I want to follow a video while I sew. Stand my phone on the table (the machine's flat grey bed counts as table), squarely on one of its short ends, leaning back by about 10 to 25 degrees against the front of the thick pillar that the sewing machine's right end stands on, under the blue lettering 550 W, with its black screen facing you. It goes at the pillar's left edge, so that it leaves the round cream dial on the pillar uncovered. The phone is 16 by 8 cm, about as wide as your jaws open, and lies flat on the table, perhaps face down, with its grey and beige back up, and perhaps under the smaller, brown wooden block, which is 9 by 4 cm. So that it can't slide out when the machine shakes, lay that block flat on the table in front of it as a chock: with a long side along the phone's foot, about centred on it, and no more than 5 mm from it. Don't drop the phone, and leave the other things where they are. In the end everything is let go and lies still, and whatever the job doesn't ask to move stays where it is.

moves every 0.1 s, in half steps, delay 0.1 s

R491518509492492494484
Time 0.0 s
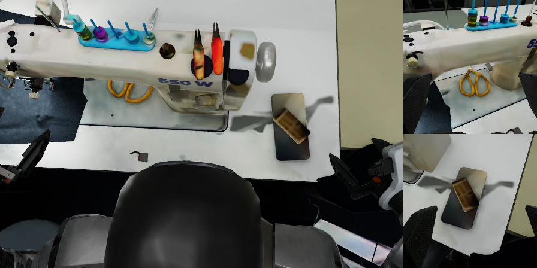C580 R570631266471561574594506532083e567623201 L433611276542525587590497458083e429629213

R484534519484484488484
R476558531471474477490
R469572536464466473500
R465584539460464472500
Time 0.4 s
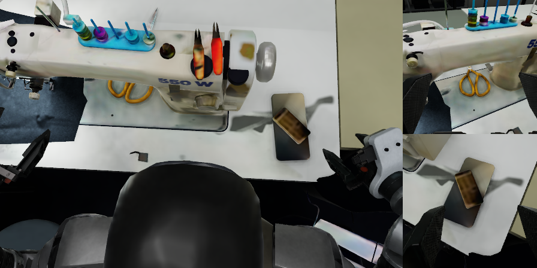C580 R565639271467573560589502546067e571620207 L433611276542525587590497458083e429629213

R465590539458464473500
R464598540458466473500
R464604540457466470500
R473594531466478479500
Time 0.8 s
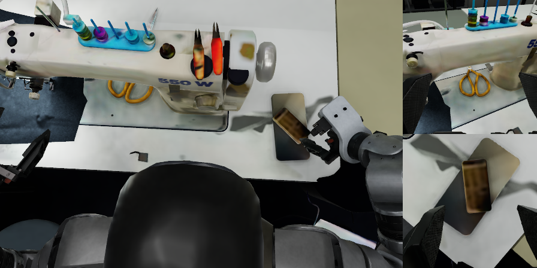C580 R557653281469588535576500565067e577617222 L433611276542525587590497458083e429629213

R485582522476490486500
R498552508488500492500
R501522507
R506500505
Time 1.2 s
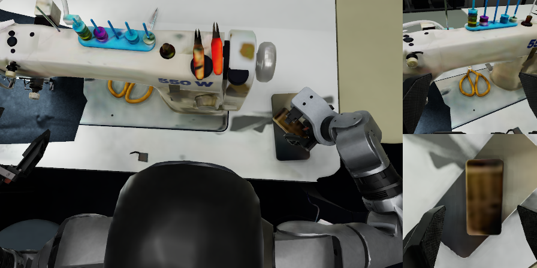C580 R555664283473593523573504568067e577618233 L433611276542525587590497458083e429629213

R503494508
R503494508
R504492511
R502492510
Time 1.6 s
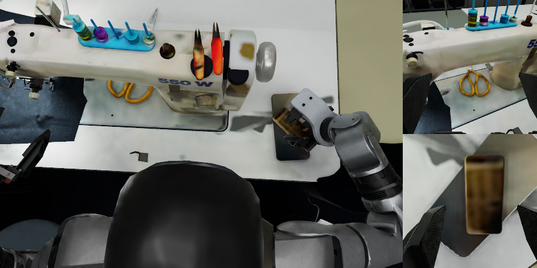C580 R555664283474594524574504568067e577618233 L433611276542525587590497458083e429629213

R501494507
R500496504
R499496502
hold
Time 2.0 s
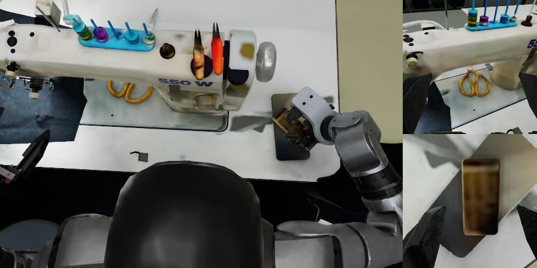C580 R555663284474593525573502568067e577618233 L433611276542525587590497458083e429629213

hold
hold
hold
R494518508
R487534518
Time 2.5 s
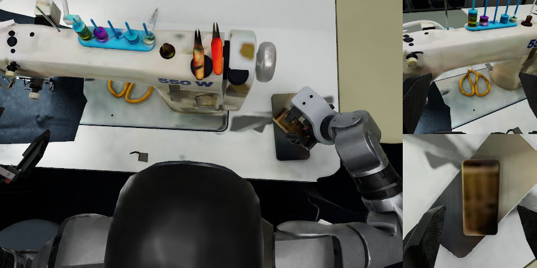C580 R555663284474593525573502568067e576619234 L433611276542525587590497458083e429629213

R483538521
R487534514
R493524505
R497520501
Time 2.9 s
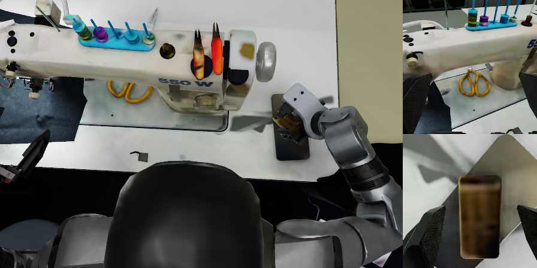C580 R552668287474593526573502568067e575621236 L433611276542525587590497458083e429629213

R500512500
R498506499
R498504499499498502460
R498504499499498502460
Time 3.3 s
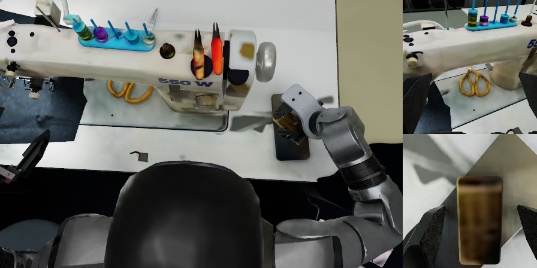C580 R552669288474593526573502568053e574622236 L433611276542525587590497458083e429629213

R498504499499498502460
R499504497498500499460
R499504497498500499461
R500504496498500499461
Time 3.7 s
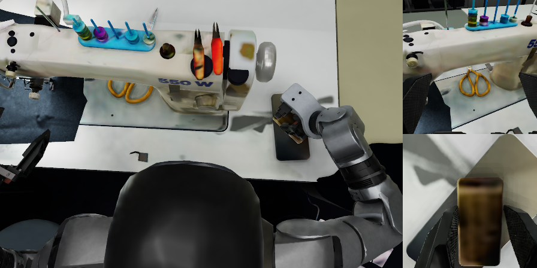C580 R552669288474593526573502569041e574622236 L433611276542525587590497458083e429629213

R500502496
R500502496
R500502496
R499502497
R499502497
hold
R490478488499496502490
R481454480499494502490
R439448461501480503490
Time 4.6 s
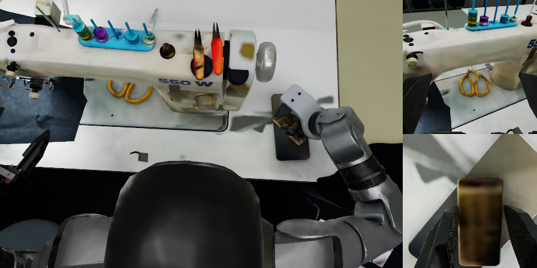C580 R552668285475594523572502569041e574622237 L433611276542525587590497458083e429629213

R401454451504466502490
R376472439504458502490
R371484432502456501490
R369494431497454501490
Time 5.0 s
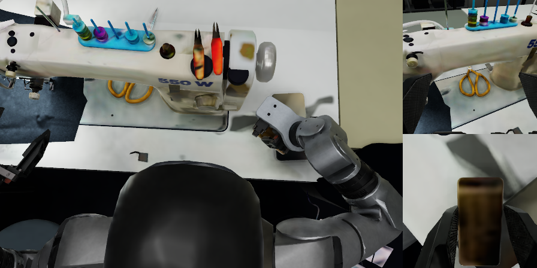C580 R534662278471593523557498582041e571622242 L433611276542525587590497458083e429629213

R360498422492452503490
R348504428487452505490
R351508436485454504490
R364514464487462498490
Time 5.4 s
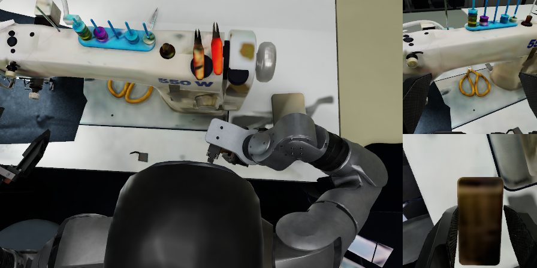C580 R509661270464592513530498595041e561622257 L433611276542525587590497458083e429629213

R368520484490464497490e382488578
R375530514493470496490e381486557
R383538543499474497490
R418542558501488498490
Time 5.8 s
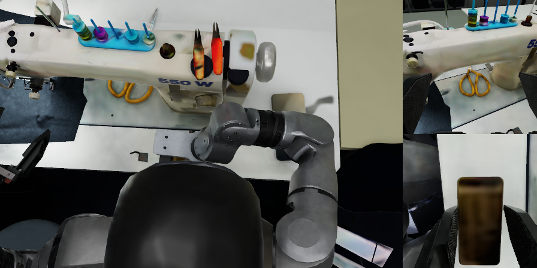C580 R485665269463593499507504600041e543620269 L433611276542525587590497458083e429629213

R453540568
R482530547
R484518523
R488506510
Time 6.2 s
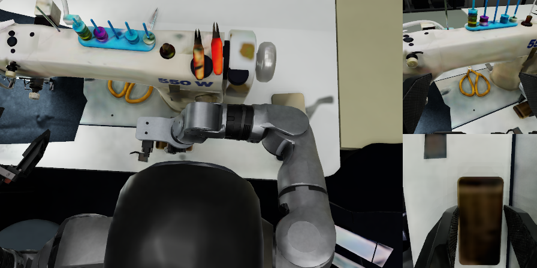C580 R481671277465594500507503600041e535618271 L433611276542525587590497458083e429629213

R493504505
R496502505502500501522
R496502503502500501522
R497502501500500500519
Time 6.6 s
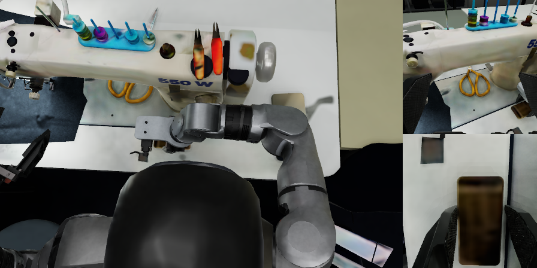C580 R480672277464593500506503600058e535618271 L433611276542525587590497458083e429629213

R494496504
R496496505
R496496505
R496496505
R496496505
R496496505
R496496505
R496496505
R496496505
R496496505
R496496505
R496496505
R500476500502502501505
R504454497502504501505
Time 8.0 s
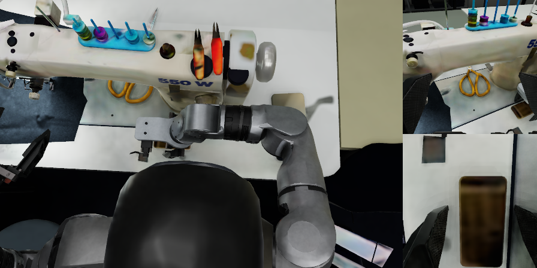C580 R481672277465594501507501600063e537620270 L433611276542525587590497458083e429629213

R545444477496524509500
R581448462493546519500
R611458456494558522517
R604456460497558525517e640508415
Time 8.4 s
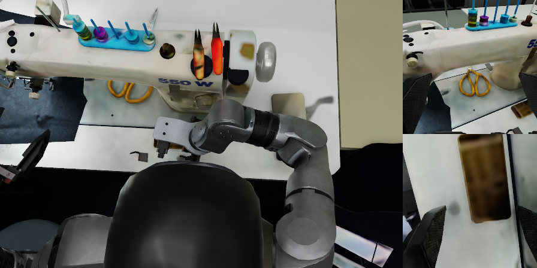C580 R496668271463593506532506595072e550624262 L433611276542525587590497458083e429629213

R604464471501560521510e635476406
R597470474504562520500
R582470482508562515500
R588470503515564505500
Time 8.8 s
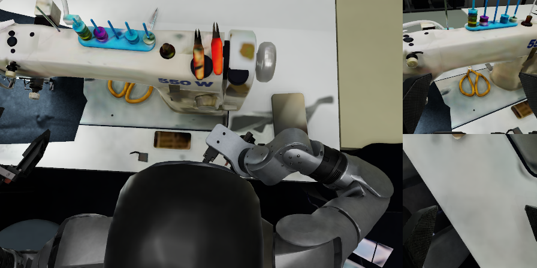C580 R517666264463591519566511575082e571622243 L433611276542525587590497458083e429629213

R583472521521564497500
R585476526524566492500
R579476534526564488500
R582478538526564484500
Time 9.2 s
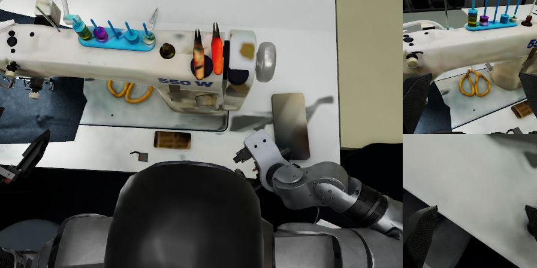C580 R533664264481590538590501544082e578614227 L433611276542525587590497458083e429629213

R587482541525564481500
R596488536522564477500
R587502532517546484500
R576514531512530490500
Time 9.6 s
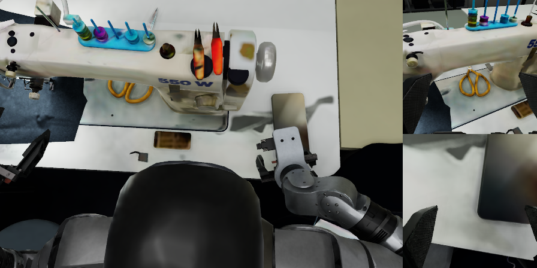C580 R548663269507586550599486510082e579612221 L433611276542525587590497458083e429629213

R547512523507514495500
R523502516506506496500
R505498507
R502496505
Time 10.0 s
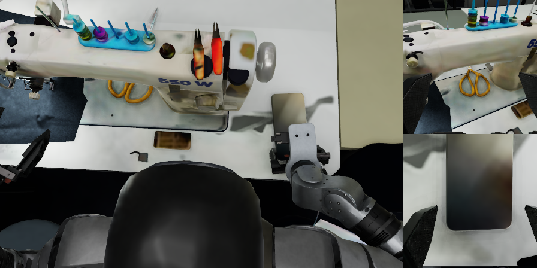C580 R554665271512585551599484504082e579611219 L433611276542525587590497458083e429629213

R501496507
R502496505
hold
hold
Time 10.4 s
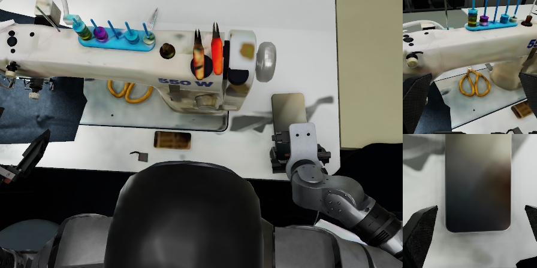C580 R554665272512584552599484504082e579611219 L433611276542525587590497458083e429629213

hold
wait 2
R499504502
R500506504
R499508506
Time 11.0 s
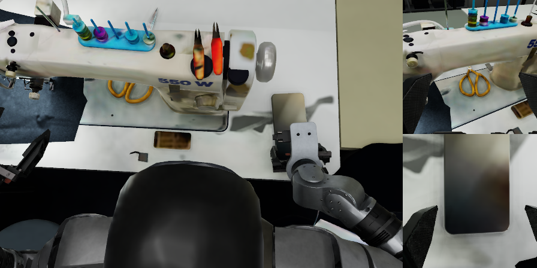C580 R554665273512584553599484503082e579611219 L433611276542525587590497458083e429629213

R498510504497502501500
R498510504
R498512504
R498512504
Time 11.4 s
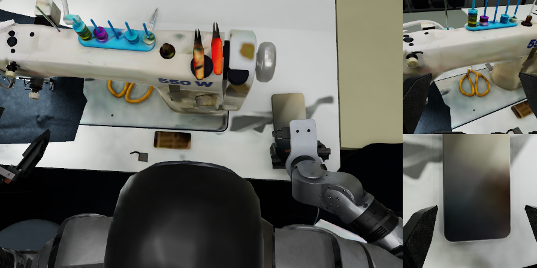C580 R554666274513584553599484502082e578613220 L433611276542525587590497458083e429629213

R498510504
R499510502498502499500
R497510501
R498512499
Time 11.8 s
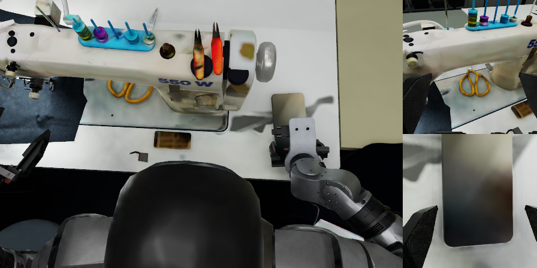C580 R554667275513585552599484501082e578615221 L433611276542525587590497458083e429629213

R500512500
R499510502
R497510501
R498512499
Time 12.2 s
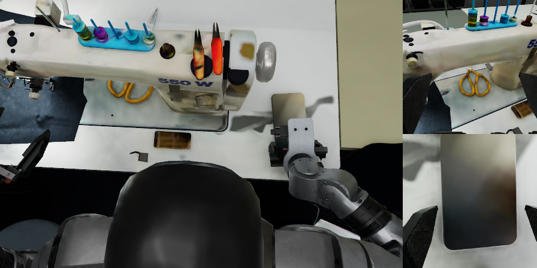C580 R554669275513585551599484501082e578616221 L433611276542525587590497458083e429629213

R498508499
R498508499
R498508499
R498512499
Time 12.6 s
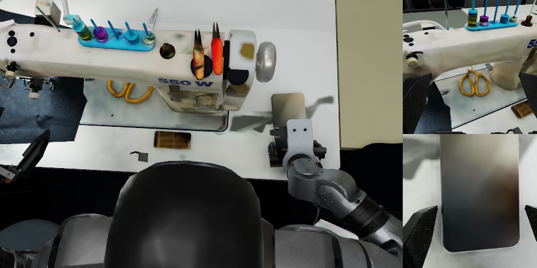C580 R554670275513585552599484501082e577617221 L433611276542525587590497458083e429629213

R497512501
R496514498
R500500500500500500500
R500500500
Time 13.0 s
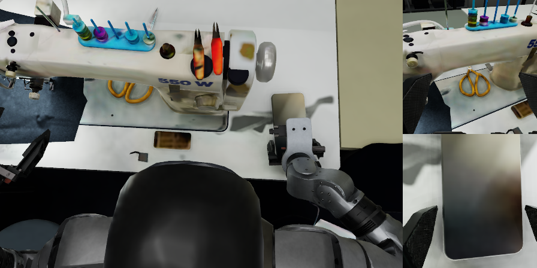C580 R554671276513583554599484501082e577618221 L433611276542525587590497458083e429629213

hold
hold
hold
hold
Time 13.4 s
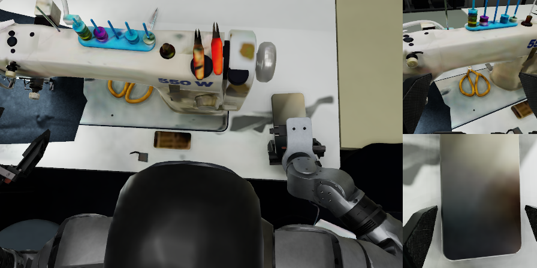C580 R554671276513584553599484501082e577618221 L433611276542525587590497458083e429629213

R500500496
R503498495
R506498492
R506496492497498501500
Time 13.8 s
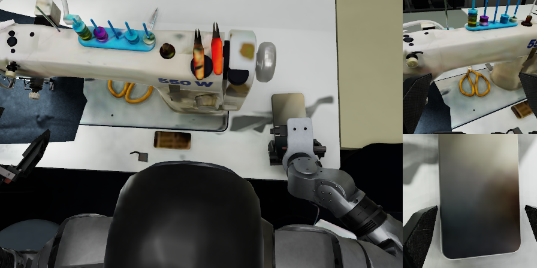C580 R555671275514584553599484500082e577617221 L433611276542525587590497458083e429629213

R504496493
R502498496499498511500
R500502500500500518500
R502504505502500523500
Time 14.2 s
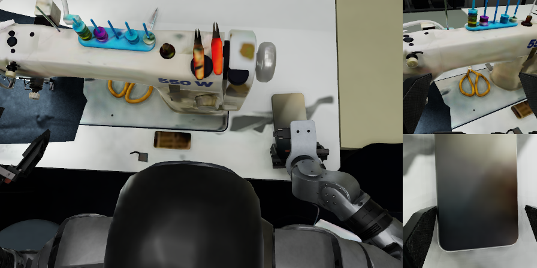C580 R556671274509586551599488502082e578615219 L433611276542525587590497458083e429629213

R501504507504500524500
R501500507504500515500
R503498508505500509500
R503500508504500506500
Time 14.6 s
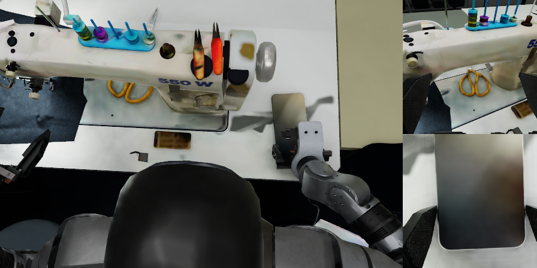C580 R555672274500586551600500501082e578613218 L433611276542525587590497458083e429629213

R504500506503500504460
R505498504502498501460
R503498504502498501460
R503498504503498499460
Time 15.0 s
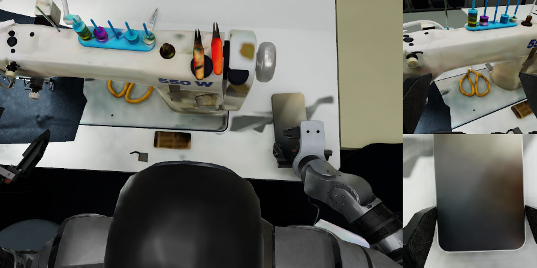C580 R556672274498586551600502501080e578612217 L433611276542525587590497458083e429629213

R501498503503500499460
hold
hold
hold
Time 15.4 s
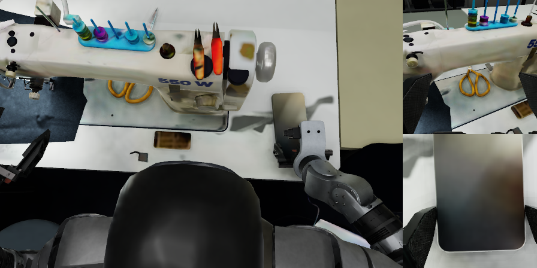C580 R556672274498586551600502501080e578612217 L433611276542525587590497458083e429629213

hold
R502484496 L520516501500512509500
R503470490 L538532501500524518500
R492454485505492504490 L564556500501540534500
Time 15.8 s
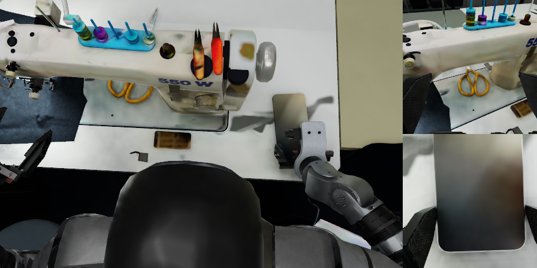C580 R557671272499586550600500501080e578609216 L435614276546526585588500453083e430629212

R478446489510486512490 L580568501501550543500
R467446490514480516490 L589576501501556547500e514498471
R464446496521476517490 L591578500501558547500e503486477
R462450499523472516490 L591576500507558546500
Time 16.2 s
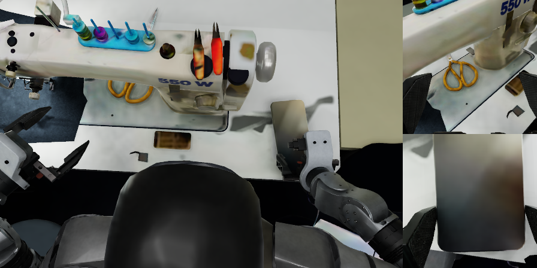C580 R553665266488585552599508509080e578601211 L449626276561541568567519429083e433631209

R462454501524472514490 L592572503513558546500
R461460498522472515490 L586566502519554547500
R461466492520472514490 L582562500525552548500e487492514
R464470491516472517490 L574550503536546544500e491494509
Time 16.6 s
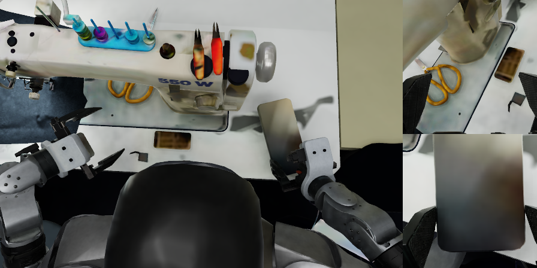C580 R548659264472577557595515526080e576597205 L463638277567553552534540415083e432630209

R463472489514474518490 L570540503543546539500
R466474488511474519490 L560524505553540533500
R469474487510476521490 L551516505557536528500
R468474489509476522490 L539506506563530522500
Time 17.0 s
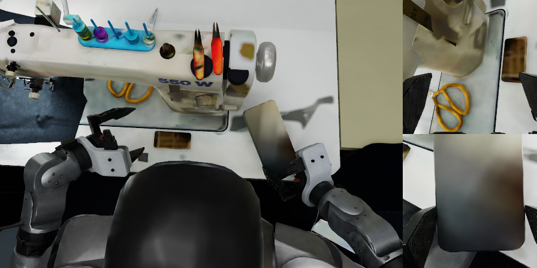C580 R542654262454569556587523543080e574597201 L472643278567553552504567426083e432631210

R472476489508478524490 L535498506566528519500
R472478489505478527490 L530492503568528516500
R473478487502478528490e506496510 L528488503569528514500
R473480487500476531490e509498518 L527482500568530511500
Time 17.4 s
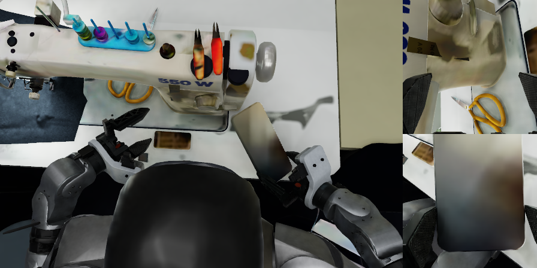C580 R537651261438560551577532556080e574597201 L477643280570538560487590458083e436634210

R473478487499476533490 L523478498566532510500
R476478490496480536490 L521476494564534511500
R474476489493480537490 L520474492562536510500
R476478490491480536490 L519472489559540511500
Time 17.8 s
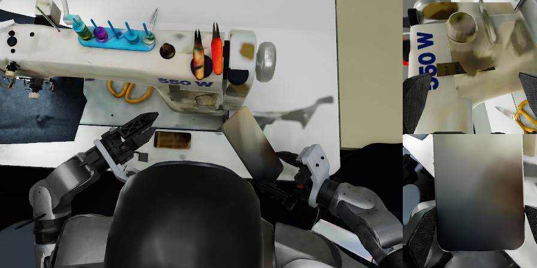C580 R533647259421548539560544567080e576598205 L480639281580519557477597500083e438638215

R476478490490480538490 L518470486556544514500
R471480490490480538490 L518466482550548516500
R470480489490480539490 L515464478545552518500
R463482489490478539490 L512460475540554518500
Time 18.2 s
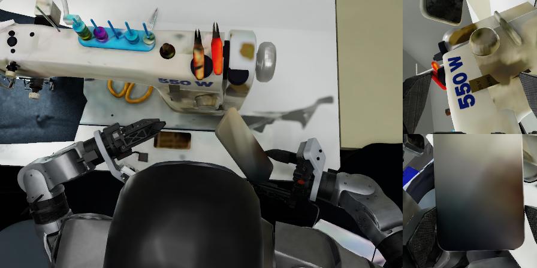C580 R528644259409531526540555574080e578603211 L484632279592511538474589538083e436639226

R459484489489476537490 L511458474537556520500e456460576
R446486491490476538490 L511456472534558521500e455446578
R437486491490476538490 L512456475531558522500
R428490493493474537490 L517452479528560520500
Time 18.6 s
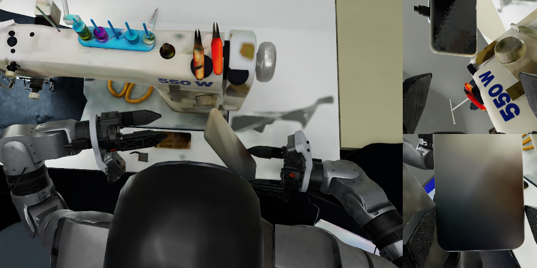C580 R519641259401511511516561578080e577612217 L486624275598519508481573565083e430631241

R419496492494472530490 L515452483529558523500
R430498492495476524490 L522462506519542516500
R444500491495480520490 L525470526509524509500
R470502492495490511490 L517484524498508504500e503462530
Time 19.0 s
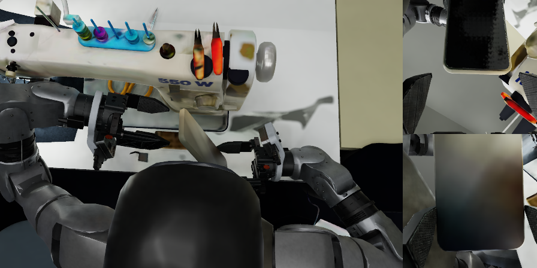C580 R507640260400496497496561579080e574624222 L489616276594530485494561579083e427620254

R486498493496494507490 L508494511e494476508
R496496494 L504496502
R497494496 L506488496503504495500
R497492496 L503488499503504495500
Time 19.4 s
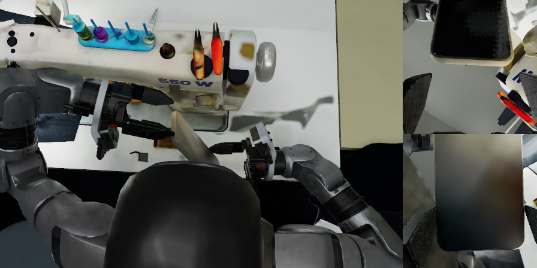C580 R506641259400495496494562578080e573626224 L490617277593532484492563578083e427617257

R497492496 L503488499
R498492499 L501494503
R498492499 L501496503
R498494499 L501496503
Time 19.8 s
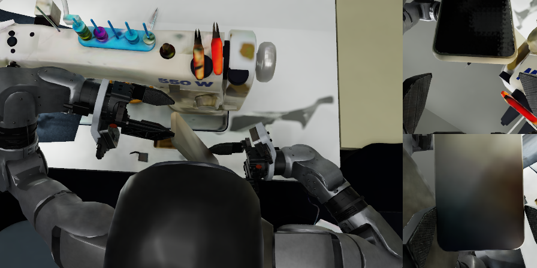C580 R505640259400494495492562578080e573626224 L490616277594530483494562578083e428617257

hold
hold
hold
L501504494504498502500
L504508488507498504500
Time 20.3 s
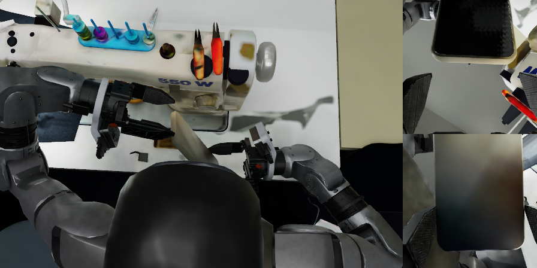C580 R505640259400494495492562578080e573626224 L490616277594530484494561579083e427617257

L512516479
L518522478e482494473
L526534470e482500469
L533544465
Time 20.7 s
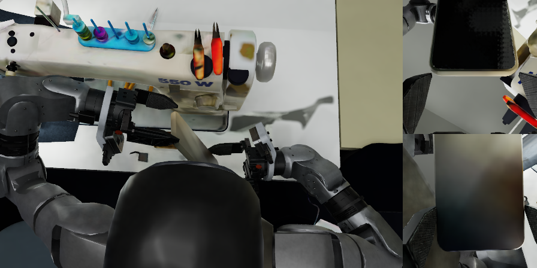C580 R505640258400494495492563577080e573626224 L492619275594531486493559581083e427619253

R501496503 L542558456
L545558458
L544562455
L543564459
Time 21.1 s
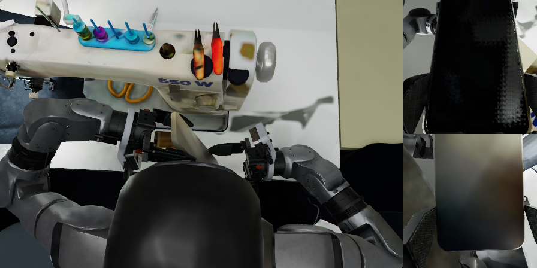C580 R505640259400493495492562578080e573626224 L500628267594530485494560580083e427625249

L529548468
L519532480
L507516490
L504510493
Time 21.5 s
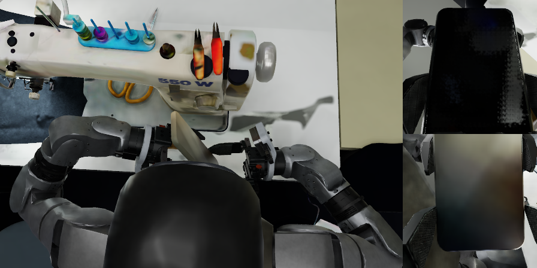C580 R505640259400493495492562578080e573626224 L504634264594531485494559581083e429630246

L501506494498500504460
L501506494496500503460
L501506494496500503460
L499508493497500501460
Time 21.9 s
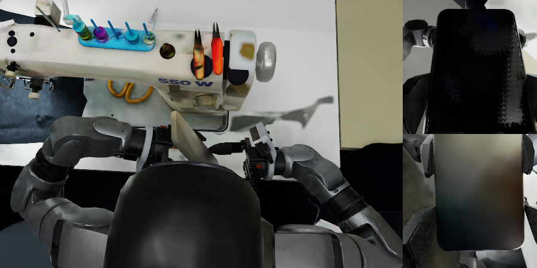C580 R505640259400493495492562578080e573626224 L504634263594531485494559581080e429630246

L499508493497500501460
L500508496
L500506496
L500504496
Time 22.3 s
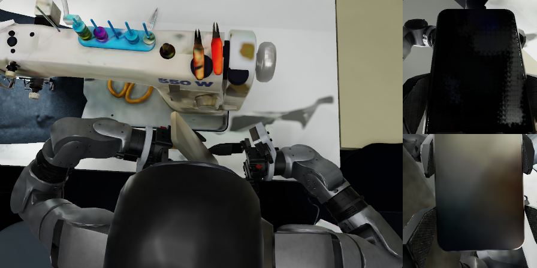C580 R505640259400494495492563577080e573626224 L504634263594530485494559580080e429630245

L500504496
L500504496
L500504496
L500504496
L500504496
R499500502500500500514 L500504496
L500504496
L500504496
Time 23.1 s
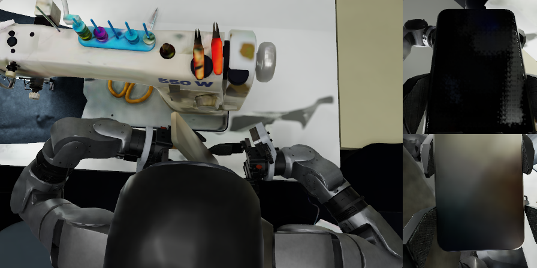C580 R505639259400493495492561579082e573626224 L504635263594532485492559580080e429630245

R499504497
R499504497
R501504498
R514504498 L502496501
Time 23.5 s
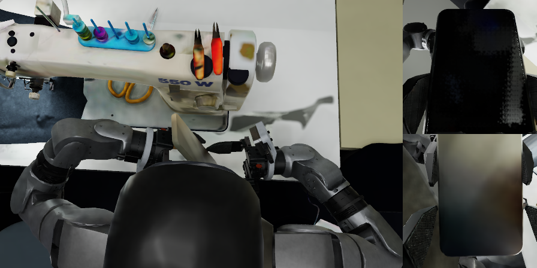C580 R505639259400493495491562578082e573626224 L504635262593532485492560580080e429630245

R529506501 L501496503
R549510504503504495500 L495500511501490507490
R561514508506506492500 L488506521500478518490
R556518512513512482500 L481504524498466526490
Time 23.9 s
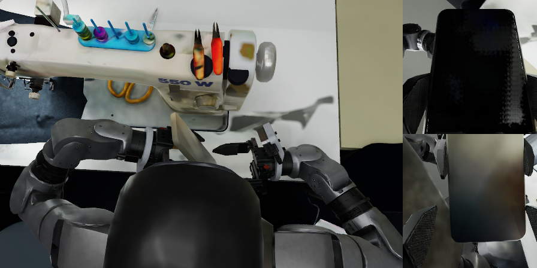C580 R511640258400493495492562578082e574624222 L503637265592537491484559579080e428628245

R548520517520514477500 L480502528498460532490
R535526515526516470500 L479502530498454535490
R527526518530516466500 L480504528496454536490
R521526517531516464500 L478508527494452535490
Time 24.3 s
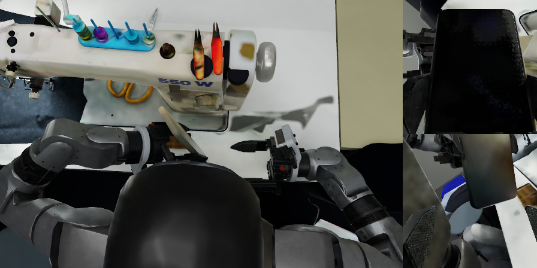C580 R518643260400506504506553585082e576619219 L498638271580557516451549572080e424621247

R516524517533516465500 L474512530494452535490
R514524518532516467500 L472516529493450537490
R514524518530516466500 L471516528494450539490e524504545
R513524515530516466500 L471520528494450539490e535512555
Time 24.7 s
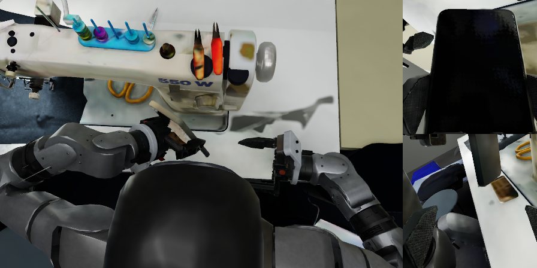C580 R519646262404522516523536590082e576616215 L494639278557573537422535553080e425616253

R513522515530516466500 L469522527494450539490
R513520515529514468500 L464526533495448542490
R513520515527512469500 L464526533497448543490
R512518512522510473500e494500481 L463538544503450539490
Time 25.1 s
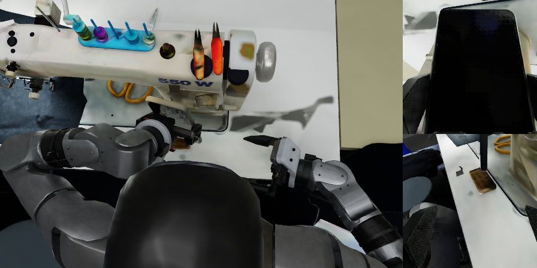C580 R521649264411535529536517592082e576614212 L490642283528583548405516528080e433615263

R509516509518508478500e494502481 L462554550505452536490
R509514509516508481500 L476568535501470521490
R510514507513506482500 L486562529505486512490
R507510504509504487500 L493536519505496503490e504504502
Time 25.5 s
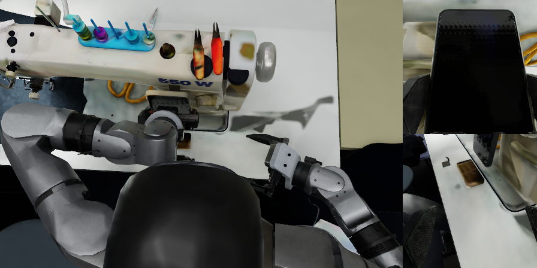C580 R521651265416540535541505591082e575615210 L485652289503586551400499508080e438608271

R505506503506502492500 L502510514506500501490e505492504
R504504500 L501494512507500499490
R506506501 L501496507
R506506501 L503492508505502498490
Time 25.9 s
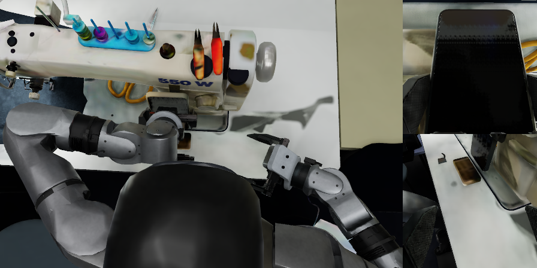C580 R521651265417541537541503591082e575614209 L485654290503586552400499507080e438609271

R505506503 L503492508504502500490
R505504503 L504494506
R504504500 L503494504
L503496504
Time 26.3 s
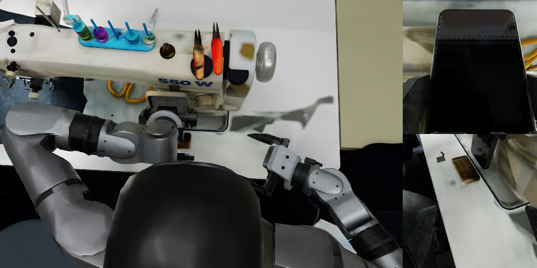C580 R522652265417542537542502591082e575614209 L485654290503585553400499508080e438608271

L501496503
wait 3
L500504500
L500508500
L500512500
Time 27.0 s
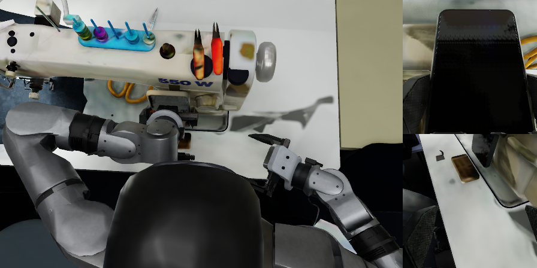C580 R522652265417542537542501591082e575614209 L485653291504584554400499508080e438609271

L499516497
L499518497
L499516497e506492505
L501516498e507488508
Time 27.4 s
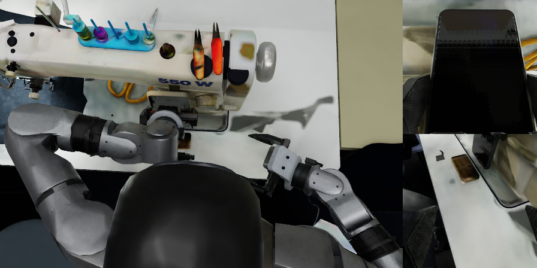C580 R522652265417542537542501591082e575614209 L485655291503584554400499508080e438609271

L500518496
L497522492
L497518496
L499516497
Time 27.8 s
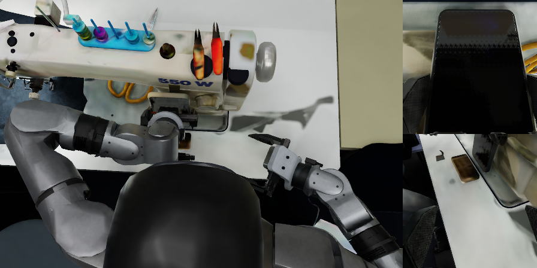C580 R522652265417542537542501591082e575614209 L485658291503584554400499508080e439608272

L501516498
L502516496
L500516496e506496505
L500500500500500500490
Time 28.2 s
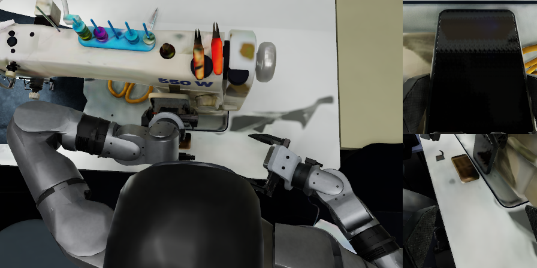C580 R522652265417542537542501591082e575614209 L485658292503583555400499507080e439609272

L500500500
hold
L498504495
L497504496
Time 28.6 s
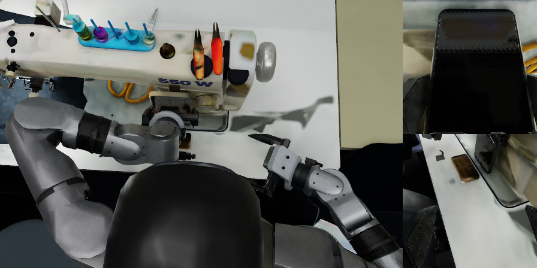C580 R522652265417542537542501591082e575614209 L486658292504583555400499508080e440608272

L497504496e495512496
L499504497e495512496
L497500496491500500490
L495500493481500502490
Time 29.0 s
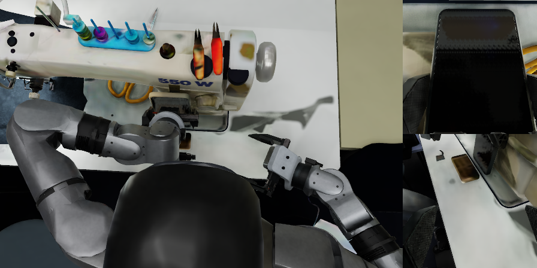C580 R522652265417542537542501591082e575614209 L485658292503584554400499508080e439608272

L495502491475498501490
L499506493475498501490
L500506491478500500490
L500506491482500500490
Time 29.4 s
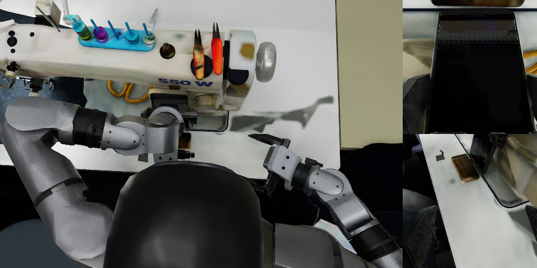C580 R522652265417542537542501591082e575614209 L485659290502591542400499508080e439605272

L498504490487498500490e503482504
L499502493488498501490e505482504
L496504494491498500490
L496506494491496500490
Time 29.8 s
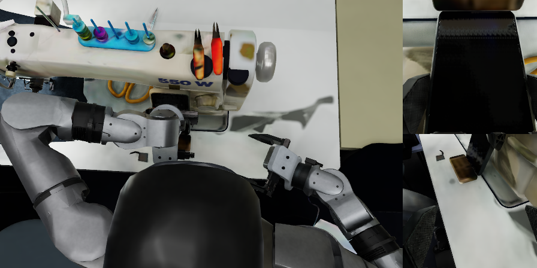C580 R522652265417542537542501591082e575614209 L485659289503593536400499509080e440602273

L496504498
hold
hold
hold
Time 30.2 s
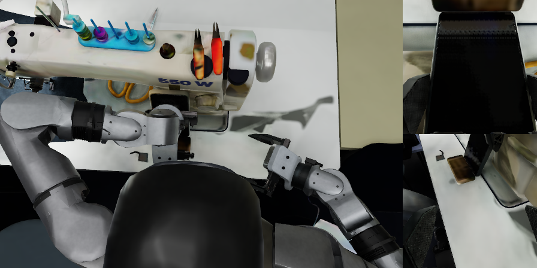C580 R522652265417542537542501591082e575614209 L485660289502594534400499508080e440602273

hold
L502500501501500498514
hold
hold
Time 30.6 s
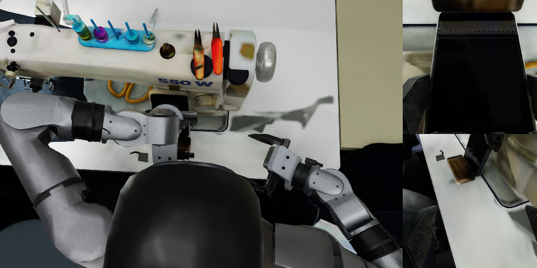C580 R522652265417542537542501591082e575614209 L485659289502594534400500507081e440602273

hold
hold
hold
L498500490
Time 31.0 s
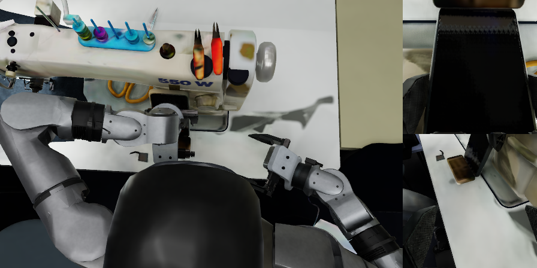C580 R522652265417542537542501591082e575614209 L485660289502594534400500507082e440602273

L498498486
L496496476
L497496470
L493498463
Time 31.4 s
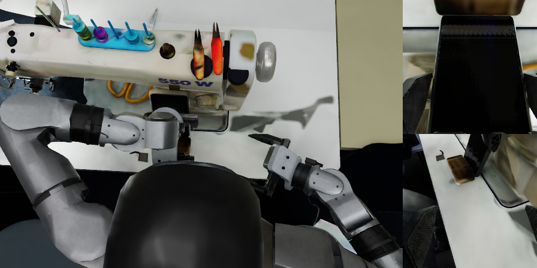C580 R522652265417542537542501591082e575614209 L485659286503594534400500508082e439603272

L491500460
L486500464e496496498
L483500471e496490498
L486502482
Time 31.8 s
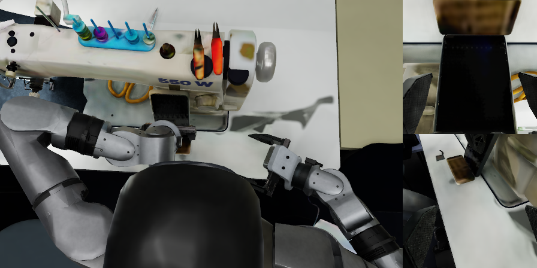C580 R522652265417542537542501591082e575614209 L483658280503594535400500508082e438603272

L493504488
L498502495
hold
hold
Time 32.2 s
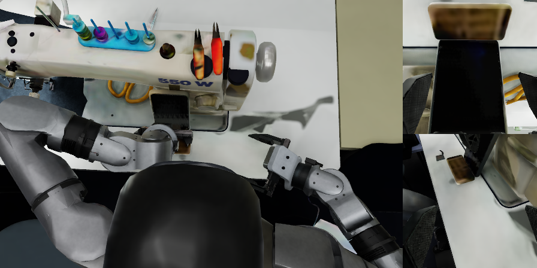C580 R522652265417542537542501591082e575614209 L482659279502594534400500507082e438602271

hold
hold
hold
hold
hold
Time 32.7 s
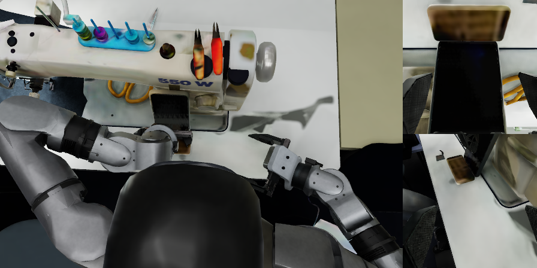C580 R522652265417542537542501591082e575614209 L482659279502594534400500507082e438602271

hold
hold
hold
hold
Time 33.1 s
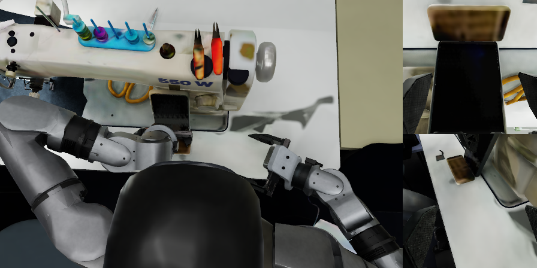C580 R522652265417542537542501591082e575614209 L482659279502594534400500507082e438602271

hold
hold
hold
hold
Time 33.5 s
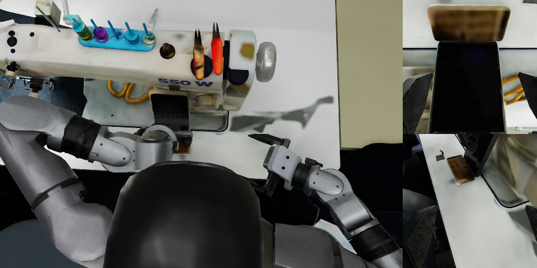C580 R522652265417542537542501591082e575614209 L482659279502594534400500507082e438602271

hold
hold
hold
hold
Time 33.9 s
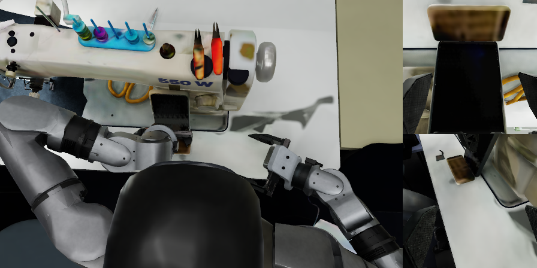C580 R522652265418542537542501591082e575614209 L482659279502594534400500507082e438602271

done
